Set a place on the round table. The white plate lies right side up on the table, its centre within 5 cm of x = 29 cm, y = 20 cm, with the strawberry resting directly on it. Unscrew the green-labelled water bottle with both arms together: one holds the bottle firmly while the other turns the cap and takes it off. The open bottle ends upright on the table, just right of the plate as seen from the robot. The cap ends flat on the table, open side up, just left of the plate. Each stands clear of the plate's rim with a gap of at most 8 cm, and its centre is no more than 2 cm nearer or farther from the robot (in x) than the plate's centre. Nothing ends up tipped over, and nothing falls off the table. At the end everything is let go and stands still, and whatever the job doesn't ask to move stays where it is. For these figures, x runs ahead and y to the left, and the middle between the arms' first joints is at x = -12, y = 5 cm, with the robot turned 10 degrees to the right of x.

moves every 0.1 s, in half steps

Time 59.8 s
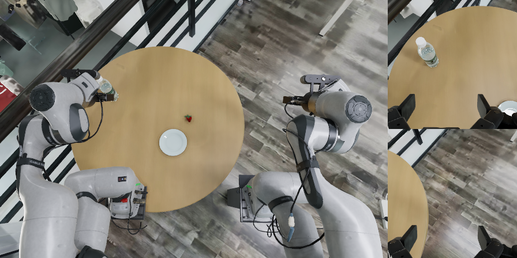C573 R605713346502587549600500495089e586666195 L402716351502589545600500497089e417662203

R486508499498498499500 L510500513498498499481
R471516497496494499500 L521502523494498498481
R451528494493490497500 L537502542492496499483
R441532492491490496500 L546502552490494498493
R435536492491490496500 L552504554490494498500
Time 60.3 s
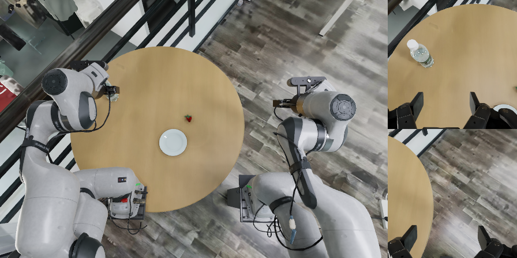C573 R594719345501590544600497503089e588665196 L409717359501592539600499500069e416653213

R436536493491490496500 L551506552488494498500
R440536494491490496500 L550508547488494498500
R438534493491490496500 L553510546488494498500
R436534493491490496500 L555514541488494498500
R438536493493490497500 L556516539490494498500
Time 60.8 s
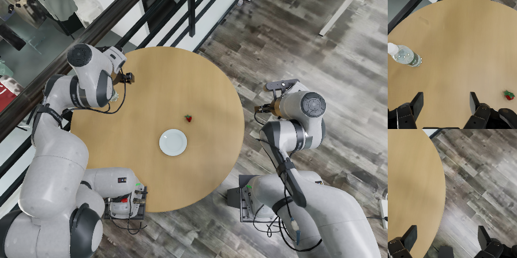C573 R579728342501593536599494513089e593662199 L423721370501596529600497506069e417642232

R438536493493488497500 L557518535490494498500
R438538493491488496500 L558520533488494498500
R436536493491490496500 L559524529488494498500
R438536495491490496500 L561526526488494498500
R438536493491490496500 L560528521488494498500
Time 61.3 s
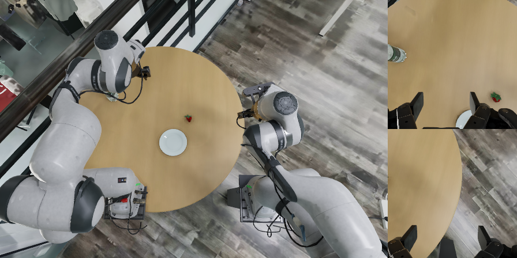C573 R563737340500596529597492524089e596655207 L438727377502598520599496511069e418638248

R439536491491490496500 L559530519488494498500
R439536491491490496500 L558532516488494498500
R439536491491490496500 L558536512490494498500
R439538491491490496500 L555536506490494498500
R437536491491488496500 L555538506490494498500
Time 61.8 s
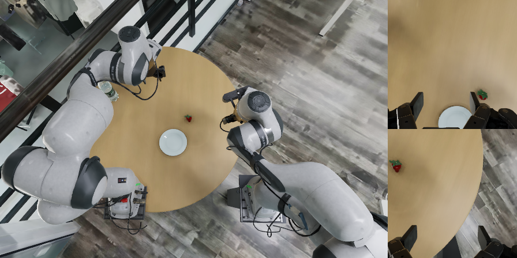C573 R547747337502598521593491535089e594646220 L453736380503599510598495517069e419636262

R440538490490488498500 L554542504489494500500
R440538490490490498500 L553542501489494500500
R440540490491490496500 L553544495488494498500
R439538487493490495500 L552544494488494498500
R439538487493490497500 L549546491488494498500
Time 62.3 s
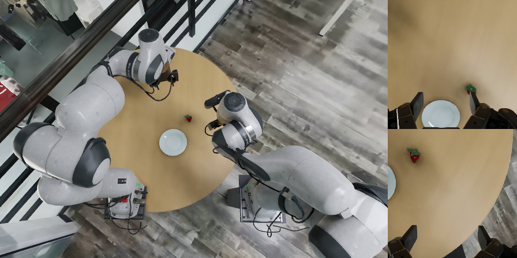C573 R532757334503599513589491545089e589640235 L466748378505600499597495523069e420637276

R441538486491490496500 L551546490490496498500
R443540487491490496500 L546546486490496498500
R440540488491490496500 L546550486490494498500
R444542485491488496500 L543552484490494498500
R444542485491488496500 L543552484490494498500
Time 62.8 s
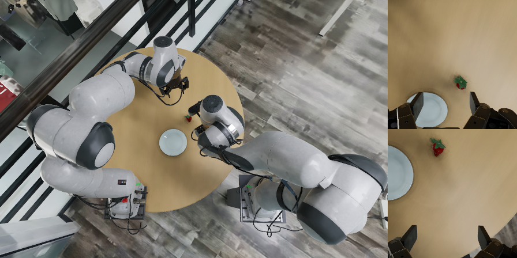C573 R518767330505600505583493555089e581637251 L478761374507599489596496528069e421640287

R446542485491490496500 L540550481490494498500
R444542483491490495500 L538552480490494498500
R445544481491490495500 L535554477490494498500
R448544480491490496500 L535554475490494498500
R452544479491490496500 L530548477490494498500
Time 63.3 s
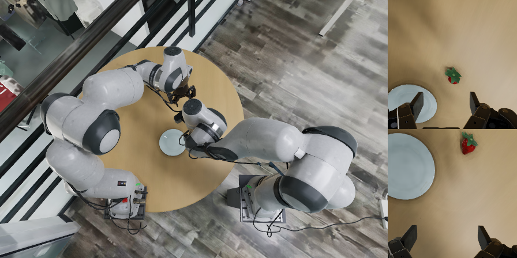C573 R504778324509600497577495564089e571638268 L487775367509598480594498534069e423645298

R453544477493488497500 L528546479490494498500
R454544476493488495500 L523544479491494496500
R459544473491490495500 L521544478491494496500
R467540474491490495500 L517540479491494496500
R469538475491490496500 L514536482490494498500
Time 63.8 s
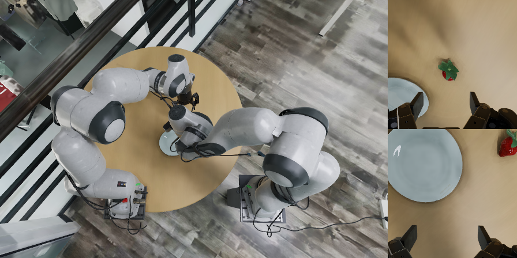C573 R494789317513599491570498572089e563643281 L492786361512595471592500539069e425649305

R478534474493490497500 L510532485492496499500
R482532474493492497500 L510528487494498498500
R492518486497496497500 L507516492
R494516487497496497500 L505514493
R494516487 L503516493
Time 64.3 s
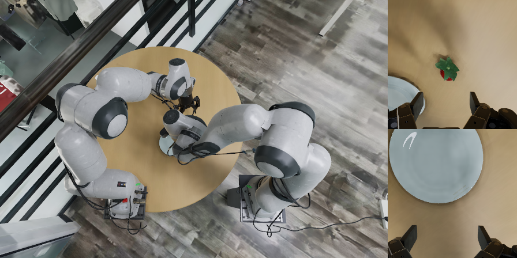C573 R491794313515598488566499575089e559646287 L493791358513594468592500540069e425652309

R494520483496496499500 L503518493
R495516490 L502514494
R499510491 L501506498
R500510489 L501506498
R501512487 L501506498
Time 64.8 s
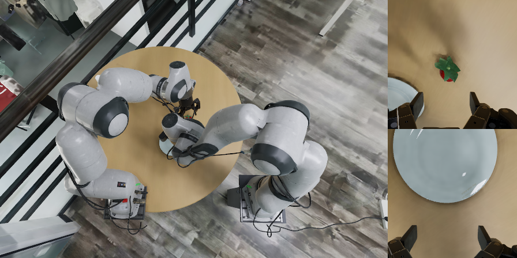C573 R490798309516598486564500577089e557647288 L494794356514594468592500540069e426652310

R500512489 L500506500
R499512491
R500510494
R501506498
hold
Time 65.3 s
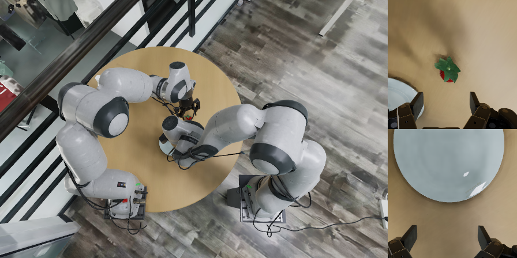C573 R490800307516598486564500577089e556648289 L494795356514594468592500540069e426653310

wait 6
R497508503 L497508507
R494516504 L493518517
R491530507 L492524521
R489538511 L492524521
R489534511 L498532510
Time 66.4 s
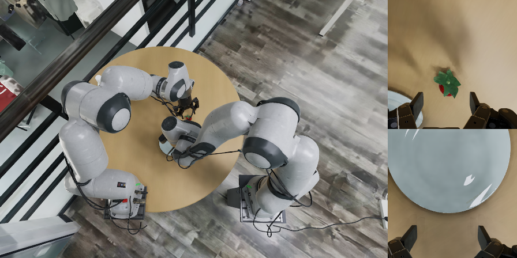C573 R489806309516598486564500576089e552652293 L492800360514594468592500540069e426656314

R490528509 L500544504
R491518507 L503544499
R493516508 L499532502
R493514506 L499510502500500500460
R496510505 L500500500500500500460
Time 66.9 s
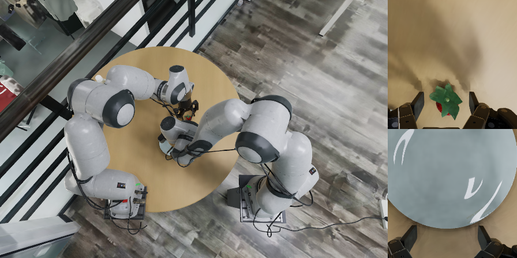C573 R487811310516598486564500576089e549656297 L492807360514594468592500540063e427660319

R496506500 L502498501500500500460
R497506501 L500498500500500500460
R499506502 L500498500500500500460
R499508502 L500500500500500500460
R500504500 L500482500500500500469
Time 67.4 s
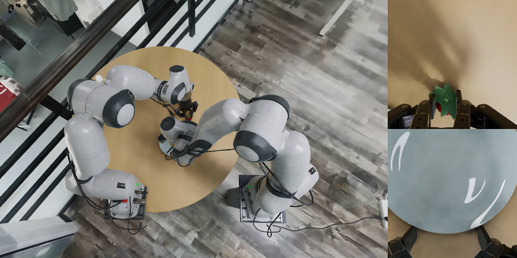C573 R486813311516598486564500576089e548657298 L492807360514594469592500540031e427660318

R498502499 L500468500500500500469
L499466497500500500469
L500474496
L500484496
L501480498
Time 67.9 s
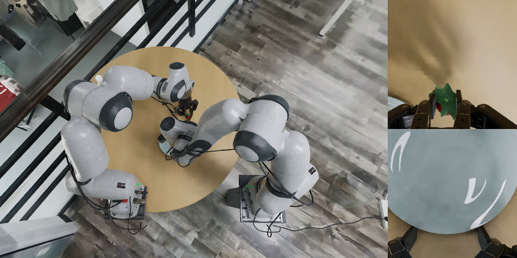C573 R486813311516598486564500576089e548657298 L492801361513594469592500540031e427657315

L499480497
L500484496
L500486496
L501484498
L501484498
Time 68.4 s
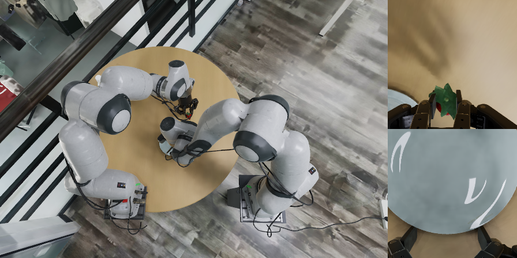C573 R486813311516598486564500576089e548657298 L492797361513594469592500540031e426655313

L499492497
L499496497
L499498497
hold
hold
hold
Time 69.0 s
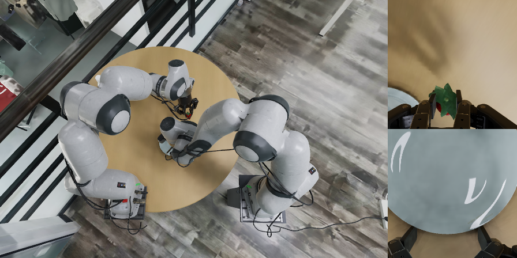C573 R486813311516598486564500576089e548657298 L492796360513594469592500540031e426654312

hold
hold
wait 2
R499496502 L487496506500498500490
R497492503 L474492511500496500490
R494492504 L453484522500494500490
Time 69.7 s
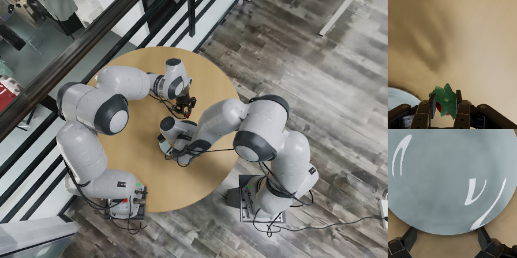C573 R486812311516598486564500576089e548657298 L488795362514594469591500542031e424653311

R493494506 L442482527499492502490
R482494514500504500500 L440482528499492502490
R467496524500508500500 L440484526500492500490
R455498534500512500500 L440486526501492498490
R449498538498516499500 L438488527500492500490
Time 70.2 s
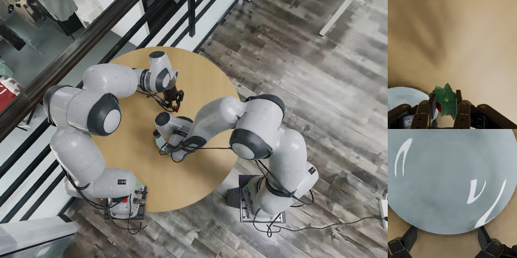C573 R478812317514598486570500572089e546660300 L472790369517594470587500549031e419650309

R447498542498518499500 L440490528500492500490
R448496544499516497500 L442492529500492500490
R452496541501516498500 L439492530500492500490
R453496540501516498500 L439492530500492500490
R460496538500518500500 L443496530500492500490
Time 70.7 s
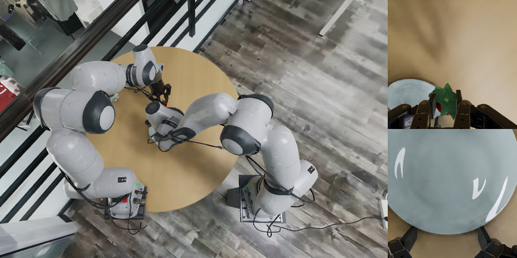C573 R467812326513598484579500561089e541667304 L458789376519594472583500555030e415649308

R464496538498518499500 L444498528500492500490
R468496533498516499500 L448500525500492500490
R469496531498516499500 L454502525498492499490
R470496527500516500500 L459504523498492499490
R475496525500516500500 L463504522500492500490
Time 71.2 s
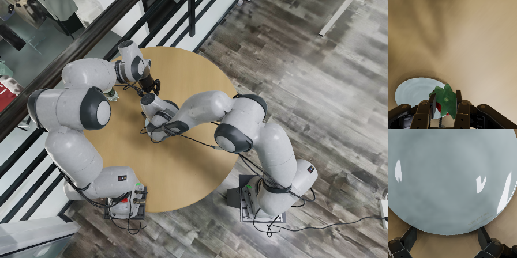C573 R458812336510598482588500547089e537674307 L444788383521594473578500562030e411650309

R486496514500510500500 L478502513
R487494510498510499500 L484502509500496500490
R487494510498510499500 L483502511500494500490
R487494512500508500500 L478504513500494500490
R493496508500506500500 L482504512500496500490
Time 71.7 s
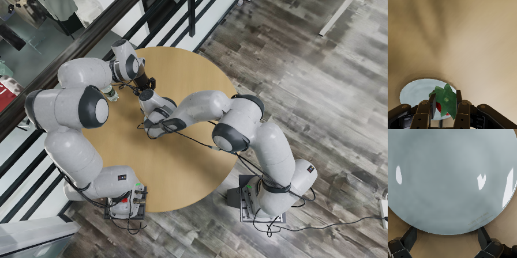C573 R454812339508598481592500539089e536677308 L439789385523594474575500566030e409651310

R495496502 L490504509500496500490
R497494503 L488502508500494500490
R497494503500502500500 L486504508
R497494501 L486504509499496502490
R498496499 L487504510499496502490
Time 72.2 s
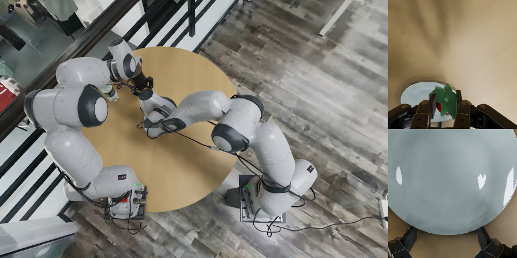C573 R454812339508598481593500538089e536677308 L436789387524594475573500569030e408651310

R500496500 L493504508
R500496500 L497502503
R500494500
R500494500
R501496498
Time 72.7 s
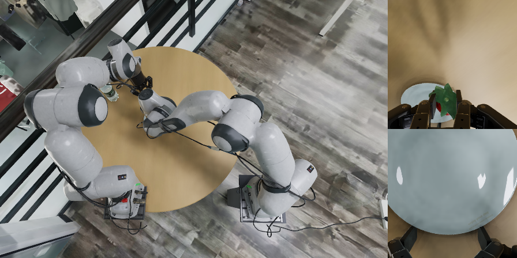C573 R454812339508598481593500538089e536677308 L435789387524594475572500569030e408651311

hold
hold
hold
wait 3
R505484498501498503500 L505502487
R510470495502496505500 L509502476
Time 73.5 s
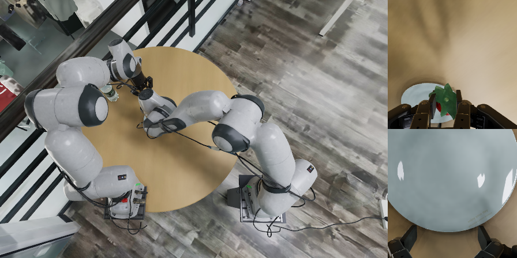C573 R454810339507598481592501539089e537675308 L435790386523594474572501569030e408651310

R519452495505490515500 L517504455
R525446497507484520500 L522504444
R535450505510480525500 L525508437
R538454508511478528500 L524510438
R537462514512478530500 L524512443
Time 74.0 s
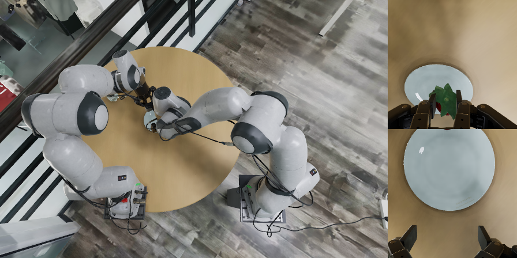C573 R461797341490599489583515554089e550660304 L441792372523594474572502569030e411647304

R539464515512478530500 L522516442
R540466520510478530500 L521524446
R540468520510476530500 L520530450
R542470525512476530500 L517540462
R540472524512476530500 L514546469
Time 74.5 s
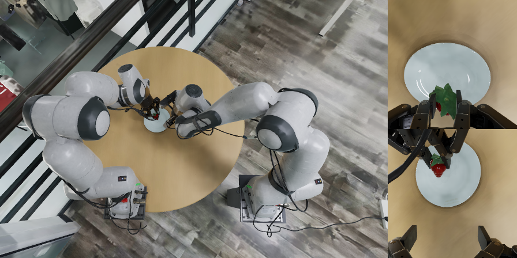C573 R470790346468595495565526571089e565652303 L445798360523594474572501569030e413645301

R541472527510476530500 L508544484
R539474528509476531500 L505536493
R535476531509478533500 L502520501
R538478530511478532500 L502512501
R536476529511476532500 L500504500503500499529
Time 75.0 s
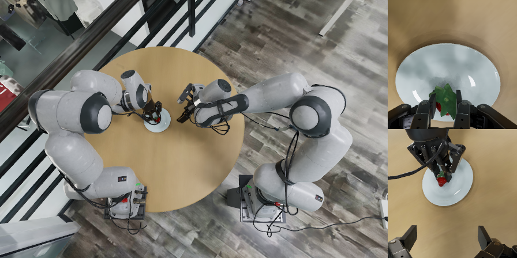C573 R483783355444582495538532587089e594658313 L446806358523594474572501569030e413649307

R535476531512476530500 L500502500503500499529
R536480533511476532500 L501500498501500498529
R537484532510476530500 L501500498500500500523
R532484529509476531500 L500480500500500500514
R529484531512476530500 L500460500500500500506
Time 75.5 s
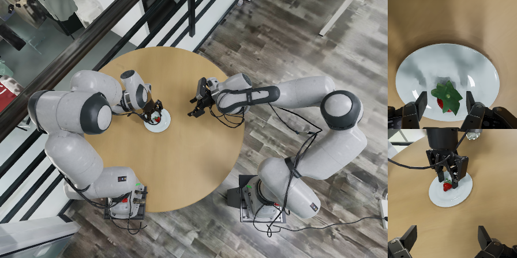C573 R492779363425566488510529595089e623676318 L446804358523594475573501569060e413648305

R527488530512476530500 L501448498
R528490528512476530500 L500452496
R524492526510476530500 L500464496
R522496526510478530500 L501468498
R513500516506486517500 L501480496
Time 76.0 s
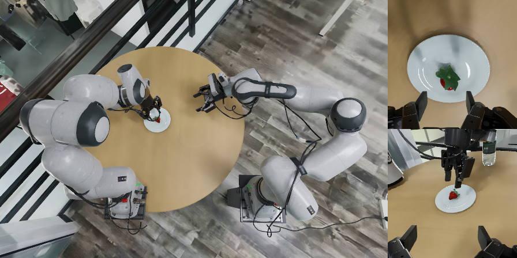C573 R499778369414546477484518597089e640699317 L446794358523594475573501569060e414643297

R509502514507486516500 L501494496
R508500512509484516500 L499502497
R511500517505486519500
R511508515505486521500
R507510509507484520500
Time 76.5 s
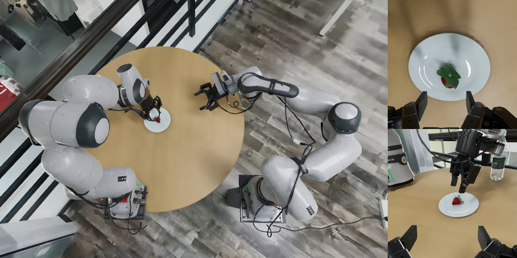C573 R501778371412536470471509595089e643710317 L446793358523594475573501569060e414643296

R504510512507484520500
R502512511507486516500
R500510506506488513500e483512515
R500506504503494508500e487494512
R500502504
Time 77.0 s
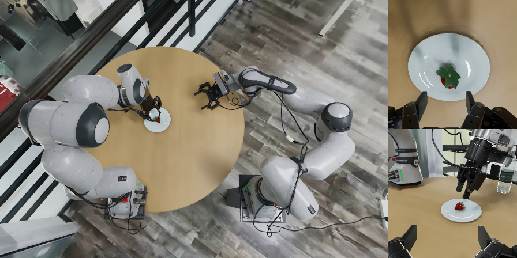C573 R501780372411526461460499592089e640718320 L446793358523594475573501569060e414643296

hold
hold
hold
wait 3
L487488499500492496529
L475476499502484490529
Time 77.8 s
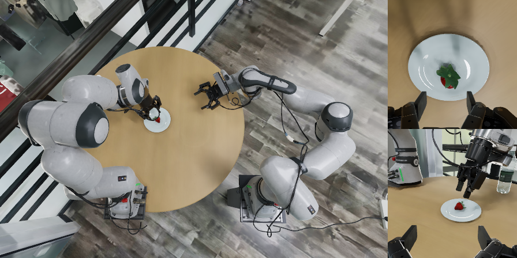C573 R502780372411526461460500592089e640718320 L445792358526594476570499572066e413642295

L452460496502478484527
L442452495501474481518
L437460497500472478509
L437470497500470477500
L437480497502470477500
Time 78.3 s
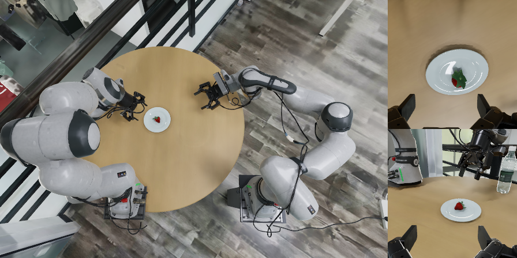C573 R502780372411526462460500592089e640718320 L431784358545588485550489586088e410639285

L436480499502472479500
L435478501502472479500
L435480503502472479500
L433482502502470477500
L435484503502472477500
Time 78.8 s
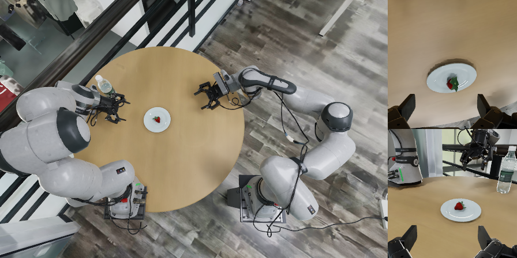C573 R502780372411526462460500592089e640718320 L411779358564577504518480596088e403639283

L435486507502472477500
L434486509500472478500
L434484509502472479500
L432484510502472479500
L432486510502470477500
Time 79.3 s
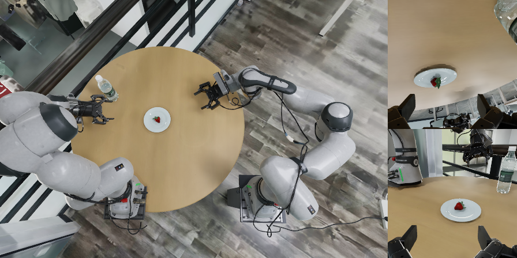C573 R502780372411526462460499592089e640718320 L394775360573564524487478597088e395641285

L431488512502472477500
L432490514502472479500
L433488519502472479500
L438488521502472479500
L438488521502470477500
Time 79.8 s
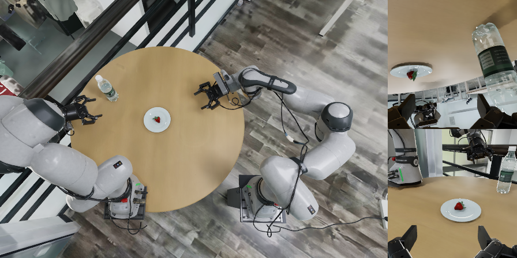C573 R502780372411526462460499592089e640718320 L376773364574549546457482589088e385645289

L446490524502470479500
L451490528502472479500
L462492532502472479500
L468492533502472479500
L484496519501484487500
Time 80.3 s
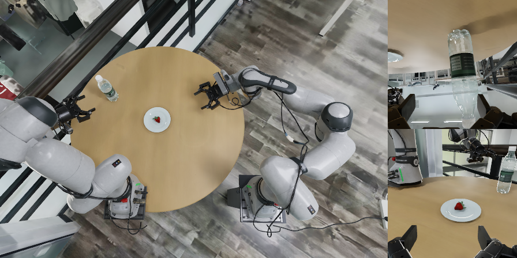C573 R502780372411526462460500592089e640718320 L365772371567536565434491574088e378649292

L494494521501484487500
L496494526501480486500
L501498524502482488500
L504500517501490492500
L502496516500492494500
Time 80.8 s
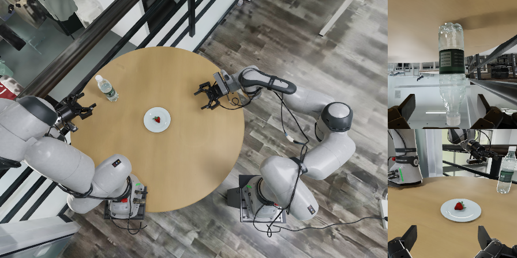C573 R502780372411526462460500592089e640718320 L365771376562529573424497565088e377649293

L505498515500492494500
L506500513500492494500
L506498513500492496500
L508498514500494496500
L507498509
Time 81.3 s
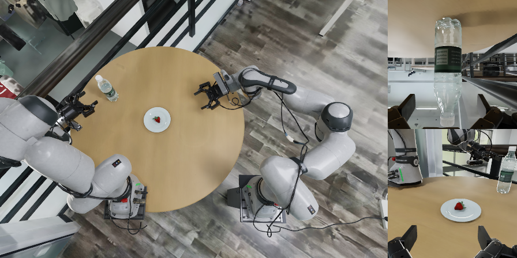C573 R502780372411526462460500592089e640718320 L366771379557526578420500559088e378650293

L502498505
hold
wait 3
L509502510
L518506520
L530514538
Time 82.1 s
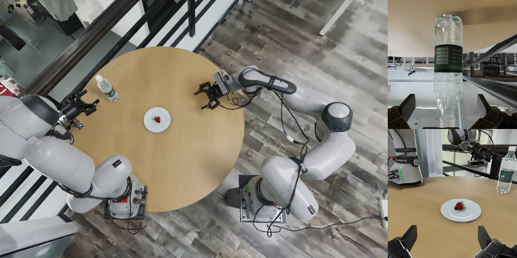C573 R502780372411526462460500592089e640718320 L368771382558526577420501560088e378650295

L537520549
L539520554
L537518553
L521510529
L516510525
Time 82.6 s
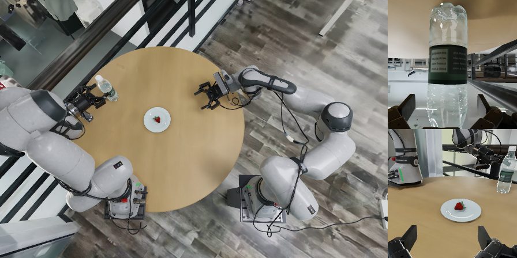C573 R502780372411526462460500592089e640718320 L377775393558526577420501560088e379652300

L516508525
L518510524
L514508518
L508504514
L506502511500500500460
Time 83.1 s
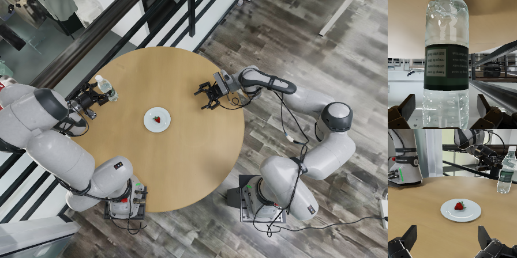C573 R502780372411526462460500592089e640718320 L380776397558526577420501560087e380654303

L503504508500500500460
L497502501500500500460
L498500499500500500460
L500500500500500500460
L502500501500500500460
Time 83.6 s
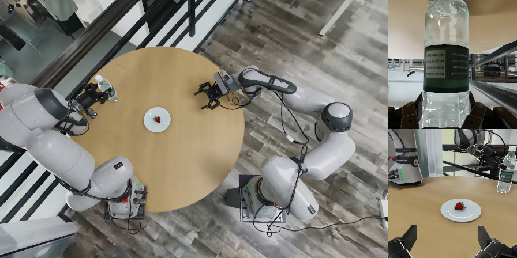C573 R502780372411526462460500592089e640718320 L380777398558526577420501559061e380654303

L502488501500500500460
L502476501500500500460
L501468498
L501472496
L501488496
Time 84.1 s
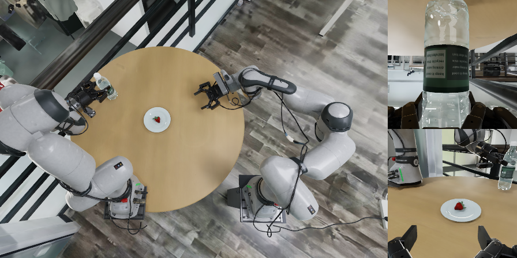C573 R502780372411526462460500592089e640718320 L380772398557526578420501559061e382651300

hold
hold
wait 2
L515500499
L532498500500502500490
L557496496500512500490
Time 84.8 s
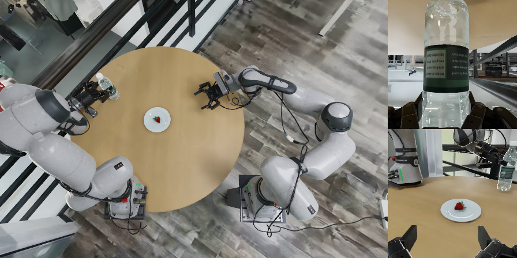C573 R502780372411526462460500592089e640718320 L385771398559526576421501561061e383651300

L569496494502520501490
L571496493500530500490
L569498493500536500490
L568498492500538500490
L568498492501538498490
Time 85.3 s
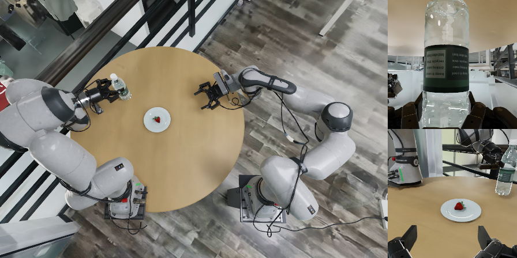C573 R502780372411526462460500592089e640718320 L404771395579526556442500582061e385652304

L571498489498538499490
L568498490498538499490
L569496488500538500490
L568498486501538498490
L566498485500538500490
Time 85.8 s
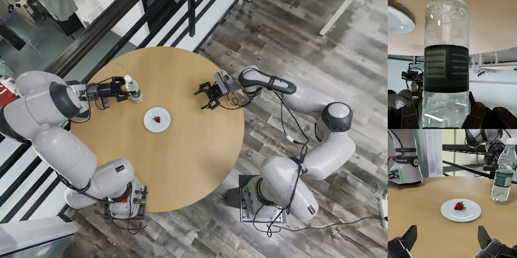C573 R502780372411526462460500592089e640718320 L422770391593526525474500596061e387655310

L568498486498538499490
L567498483498538499490
L567498483500538500490
L564500480500538500490
L566498478498538499490
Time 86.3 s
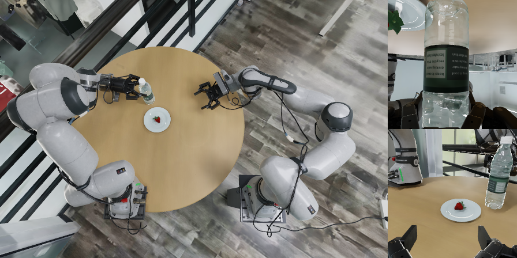C573 R502780372411526462460500592089e640718320 L438770386596526495505500600061e390659316

L564498478498538499490
L564500478500538500490
L563498475500538500490
L561500474498538499490
L560500474498536499490
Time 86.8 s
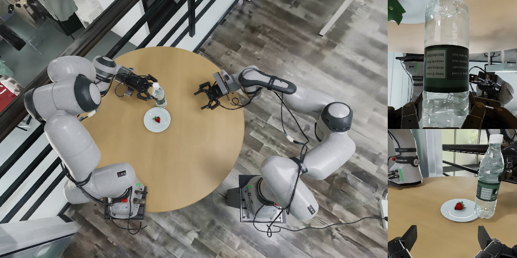C573 R502780372411526462460500592089e640718320 L457770379587526459542501591061e397666324

L560500474501536498490
L559500469501538498490
L559502469500540500490
L552504471497538501490
L550504470498538499490
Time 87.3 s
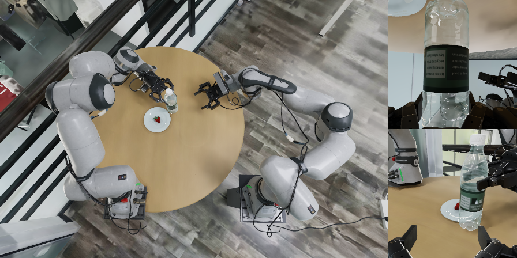C573 R502780372411526462460500592089e640718320 L472771370568526432571501571061e405673331

L543504472500534500490
L540506475500532500490
L533504476500520500490
L527504480498510499490
L514504486
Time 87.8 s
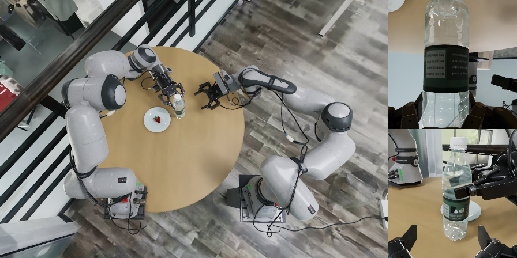C573 R502780372411526462460500592089e640718320 L481773364554526420583501556061e412679335

L513506490
L514508491
L517508489
L514504492
L508506495
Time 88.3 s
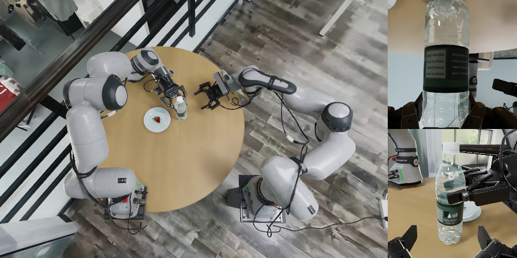C573 R502780372411526462460500592089e640718320 L484775361553526420583501556061e413679335

L506508496
L508512495
L508508497
L506506500
L502504501
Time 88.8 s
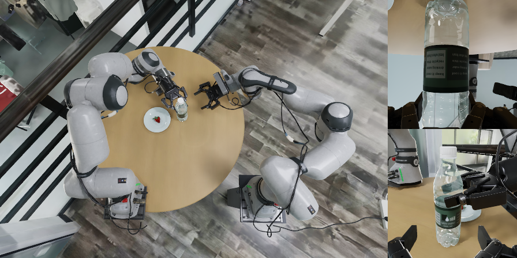C573 R502780372411526462460500592089e640718320 L485776360554525420583501556061e414679335

L502504501
L502504501
L502504501
L502504501
L502504501
L502504501
L502504501
L502504501502502501528
L502504501500502500528
L502504501500500500528
Re491476507 L502502501500500500522
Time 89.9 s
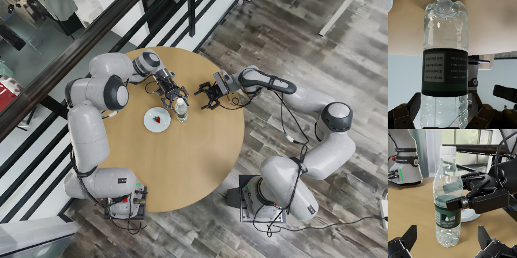C573 R502780372411525462460500592089e640718320 L485778360553526419583501555079e414680335

Re490472509 L498484506499500497514
L495470507497500497505
R485504494 L491452512491500495500
R475512488 L490442515488500493500
R453516477 L492438516487500490500
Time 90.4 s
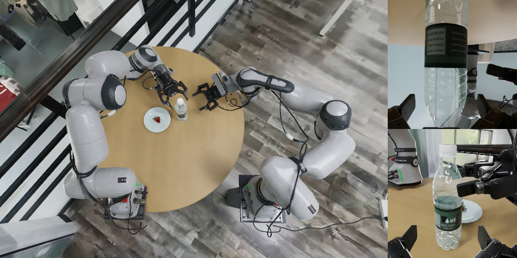C573 R498781370411525461460500592089e638716322 L483767363554519418583500555089e412680335

R442518473e466488526 L494442515487500490500
R437520469e461484528 L495450509486500492466
R444520472 L495452509488500493466
R470510484 L498472506493500495468
R476508489 L499474504493500495478
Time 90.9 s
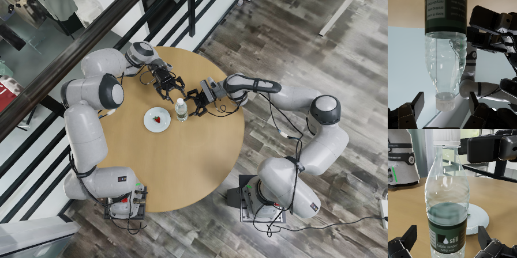C573 R485785364412526461460500592089e631716327 L482757365555508417583500555063e410681336

R475508488 L499472502491500495487
R471510487e477488515 L499472504491500495500
R476510491e475482514 L498476506491500495500
R488506498 L499476504490500494500
R494504498 L499478502491500495500
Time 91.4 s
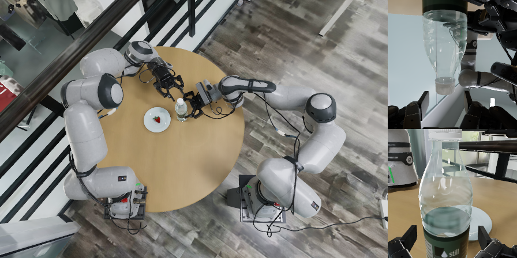C573 R479787361411526461460500592089e627716329 L481750365556500417583500556054e408683337

R496504499501500498460 L499482504493500495500
R500502500501500498460 L499482502493502495500
R502500501500500500460 L501482503493502495500
R502500501500500500460 L499486502493500497500
R502500501500500500460e492478503 L499486502493500497500
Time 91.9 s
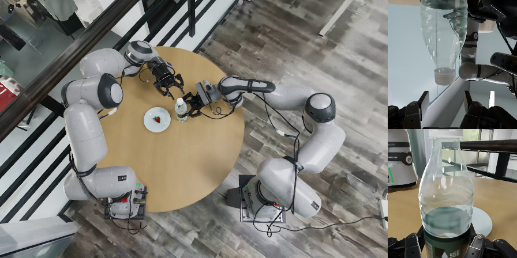C573 R479787361411526461460500592060e627716329 L481747366555494417583500555054e408684337

R502502501501500498460e492476503 L497486501493500495500
R502502501501500498460 L500492500
R499502497500500500460 L499494502
R500502500 L500496500
hold
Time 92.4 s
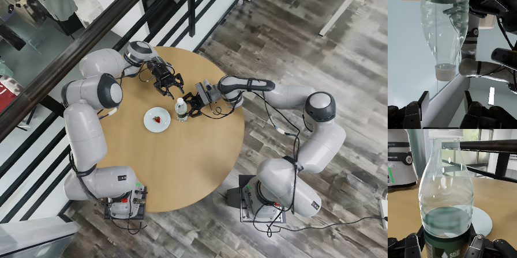C573 R479787361411526461460500592060e626714330 L481746366555491417583500555054e407685338

hold
hold
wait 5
L502508494
L506518490
L509532482
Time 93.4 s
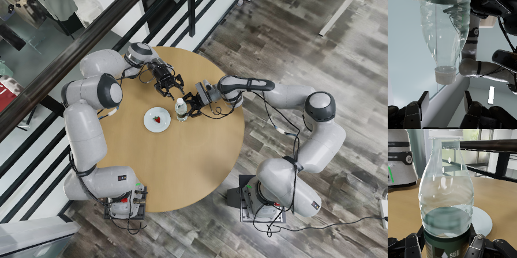C573 R479787361411526461460500592060e626713330 L482747364555490417583501555054e407685338

L511540476
L509530482
L506520490
L501508498502500501460
L499506497502500501460
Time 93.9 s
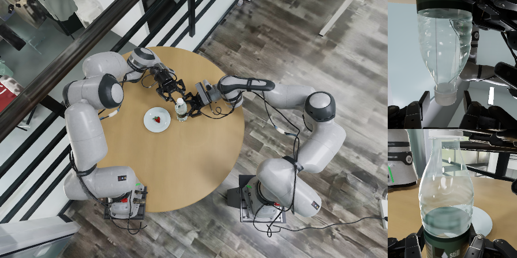C573 R479787361411526461460500592060e626713330 L484752361555490417583501555048e408686338

L499504497502500501460
L500504500502500501460
L500504500502500501466
L500504500502500501469
L500504500502492501469
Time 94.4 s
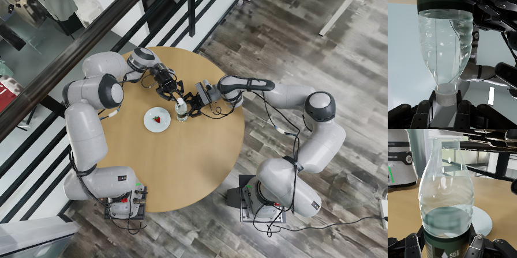C573 R479787361411526461460500592060e626713330 L483752361556490417583500556030e407684337

L502502501502484501469
L502502501499470502490
L504502501499462502490
L504502501500458500490
L504502501502460501490
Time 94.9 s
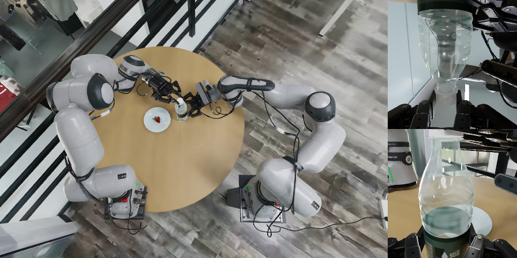C573 R479787361411526461460500592060e626713330 L484752362576491436564500577030e403673331

L504502501500460500490
L504502501500460500490
L504500501500460500490
L504500501499462502490
L505500504499460502490
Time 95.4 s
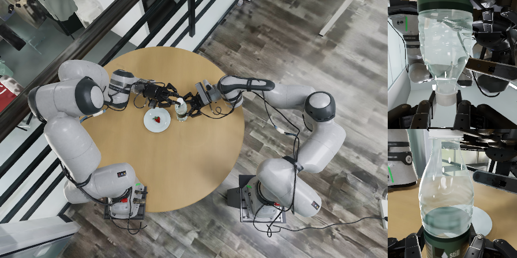C573 R479787361411526461460500592060e626713330 L484752362592491462538501593030e400662322

L503500503500460500490
L503500503500460500490
L503500503500462500490
L505498504500460500490
L502498505500460500490
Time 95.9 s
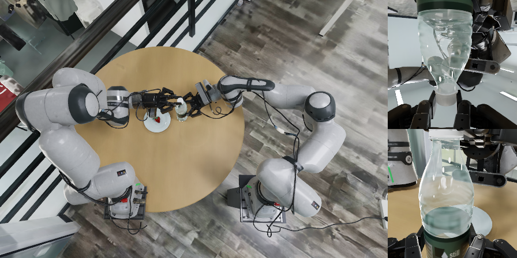C573 R479787361411526461460500592060e626713330 L484752363600491500500501600030e401652311

L502498505499460502490
L502496505499462502490
L502496505500460500490
L502494505501460498490
L502494505500460500490
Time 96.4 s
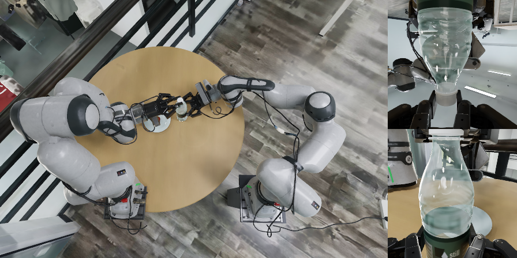C573 R479787361411526461460500592060e626713330 L484752364594491534466500594030e406645301

L502494505500462500490
L502488505500466500490
L500484504500470500490
L500466504500484500490
L503452503501494498490
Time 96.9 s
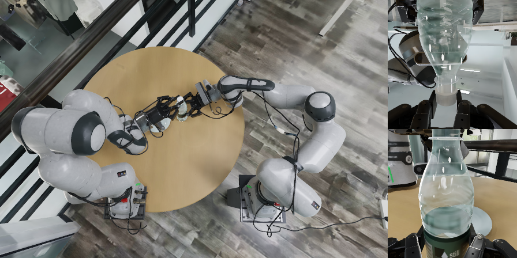C573 R479787361411526461460500592060e626713330 L484749364583492555445500583030e413641290

L500452504
L502466501
L503482499
L502492501
hold
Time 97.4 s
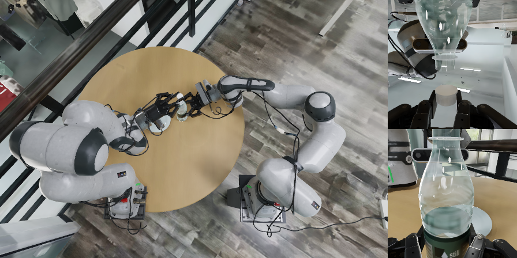C573 R479787361411526461460500592060e626713330 L484741365583491555445500584030e417638278

hold
hold
R503500499500500500529 L501500503537496525490
R503500499500500500529 L502500501577492551490
R503500499500500500529 L500500500590490561490
R498494499500500500520 L501500498592490561490
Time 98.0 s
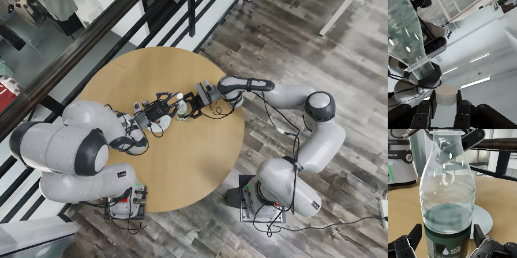C573 R479788361412526461460499592082e626713330 L484741365583492555451441565030e417637278

R510488506500500500511 L501500498594490562490
R524488511 L501502498596490563490
R547482518 L500500500598490564490
R556476522 L500500500599490566490
R558474522 L501500498601490567490
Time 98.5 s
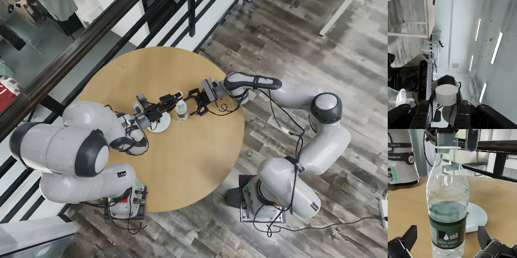C573 R487785365411527462460499592089e630710327 L484741365583492555490400500030e418637278

R552474520 L501500498602488568490
R543476517 L484502496569496544490
R541476516 L471504493536504523490
R537476514 L445504492519514512490
R534476513e510476487 L435506490517518511490
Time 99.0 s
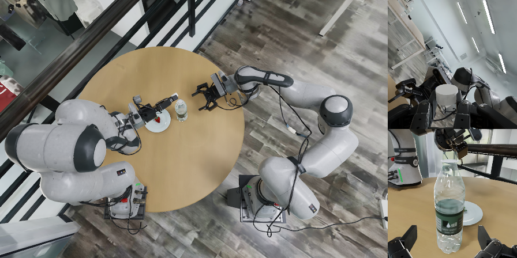C573 R499778370412527462460499592089e635705322 L477742363587492549522416449030e414638280

R528476511e506476490 L429510490517520511490
R524474511 L433514489517520511490
R522474509 L436520488519520512490
R521476508 L436522488519520512490
R516482504 L436526488517520511490
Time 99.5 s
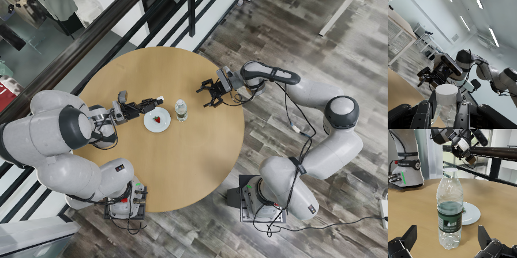C573 R505773373412527462460499592089e637701320 L460746361594496533521429433030e403640288

R507486503 L438528489517520511490
R502492501 L440532490517520511490
R502496501 L442534488519520512490
L442536488519520512490
L444538489517520511490
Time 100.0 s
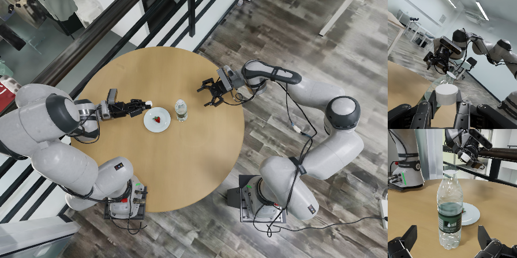C573 R506772373412527462460499592089e638700320 L445755358599503517515443419030e392646296

L446544490517520511490
L448546491517520511490
L450548491516520513490
L450550491518520514490
L453552493518520514490
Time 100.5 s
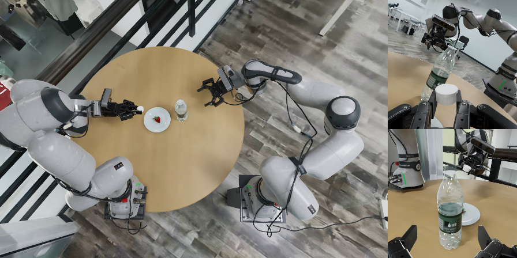C573 R506772373412526461460500592089e638700319 L432768356599513501506459409030e384652304

L456556492517518511490
L460558493517518511490
L460560493516518513490
L465558495518520514490
L470556495518520514490
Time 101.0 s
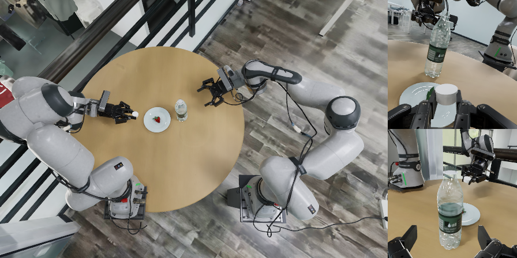C573 R506772373412526461460500592089e638700319 L422783354596525488494475403030e379659311

L476556495516520513490
L476554495516518513490
L482550497517518511490
L484548496516518513490
L490542498515516512490e486512503
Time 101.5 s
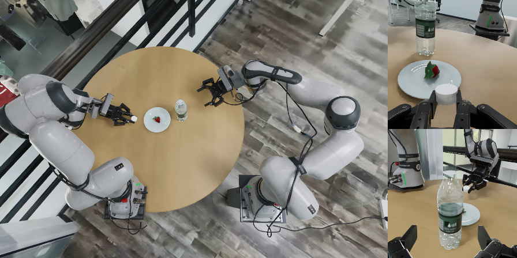C573 R506772373412526461460500592089e638700319 L418796353589539478481488403030e378664315

L492534499513514510490e482510497
L494520498509508505490
L493520495
L500518500
L500520500502502501490e475516499
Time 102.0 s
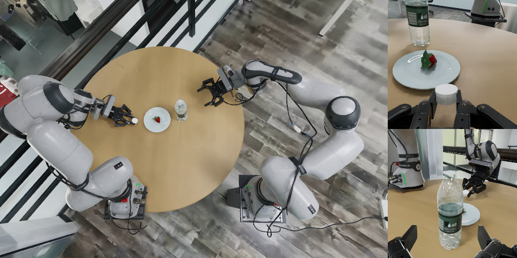C573 R506772373412526461460500592089e638700319 L417801352587543475476492403030e376666315

L497514501e471512493
L495510502
L496512500
L501514503
L500512500e477512493
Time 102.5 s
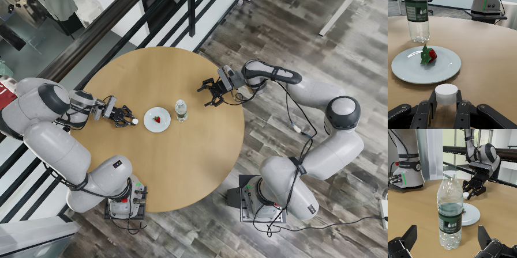C573 R506772373412526461460500592089e638700319 L417805353587543475476493403030e372669315

L498506499500502500521e473508485
L497500501500500500521
L498500499500500500521
L502500501499502502516
L499500502499500502507
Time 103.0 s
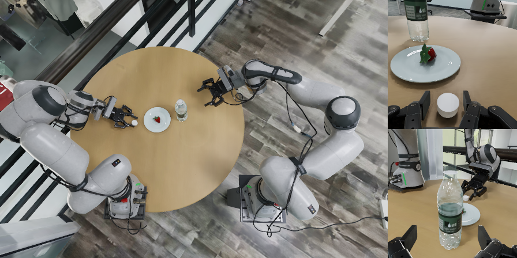C573 R506772373412526461460500592089e638700319 L417805353587543475475493403052e369670314

hold
hold
hold
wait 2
L488490504
L476478508
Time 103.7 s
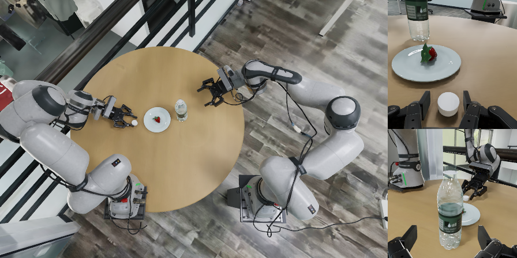C573 R506772373412526461460500592089e638700319 L415804353587544475476493403051e369669313

L457450511
L450432513e491472462
L455418511e498464456
L464414510
L481428505
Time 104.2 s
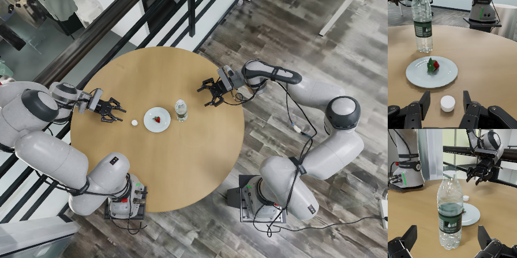C573 R506772373412526461460500592089e638700319 L405788356587543476476493403051e369662305

L489444506
L497476503
L497494501
hold
hold
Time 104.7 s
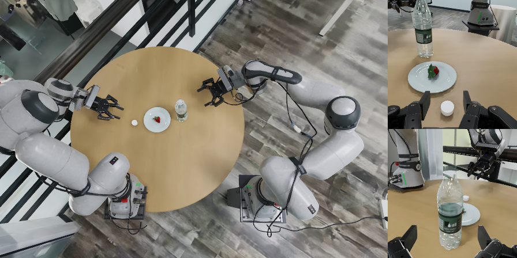C573 R506772373412526461460500592089e638700319 L403781356586543475475493403051e371658302

hold
hold
hold
hold
hold
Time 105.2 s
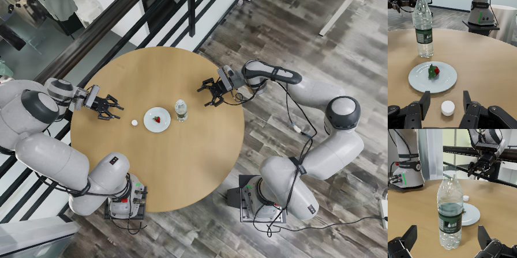C573 R506772373412526461460500592089e638700319 L403781356587543475475493403051e371658302

hold
hold
hold
hold
hold
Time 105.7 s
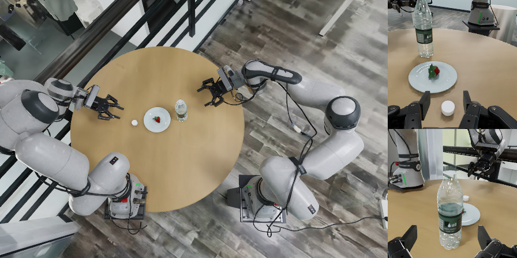C573 R506772373412526461460500592089e638700319 L403781356587543475476493403051e371658302

hold
hold
hold
hold
hold
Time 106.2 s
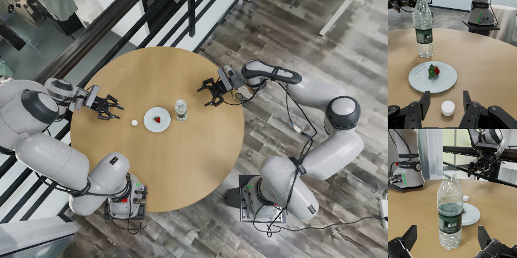C573 R506772373412526461460500592089e638700319 L403781356587543475476493403051e371658302

done
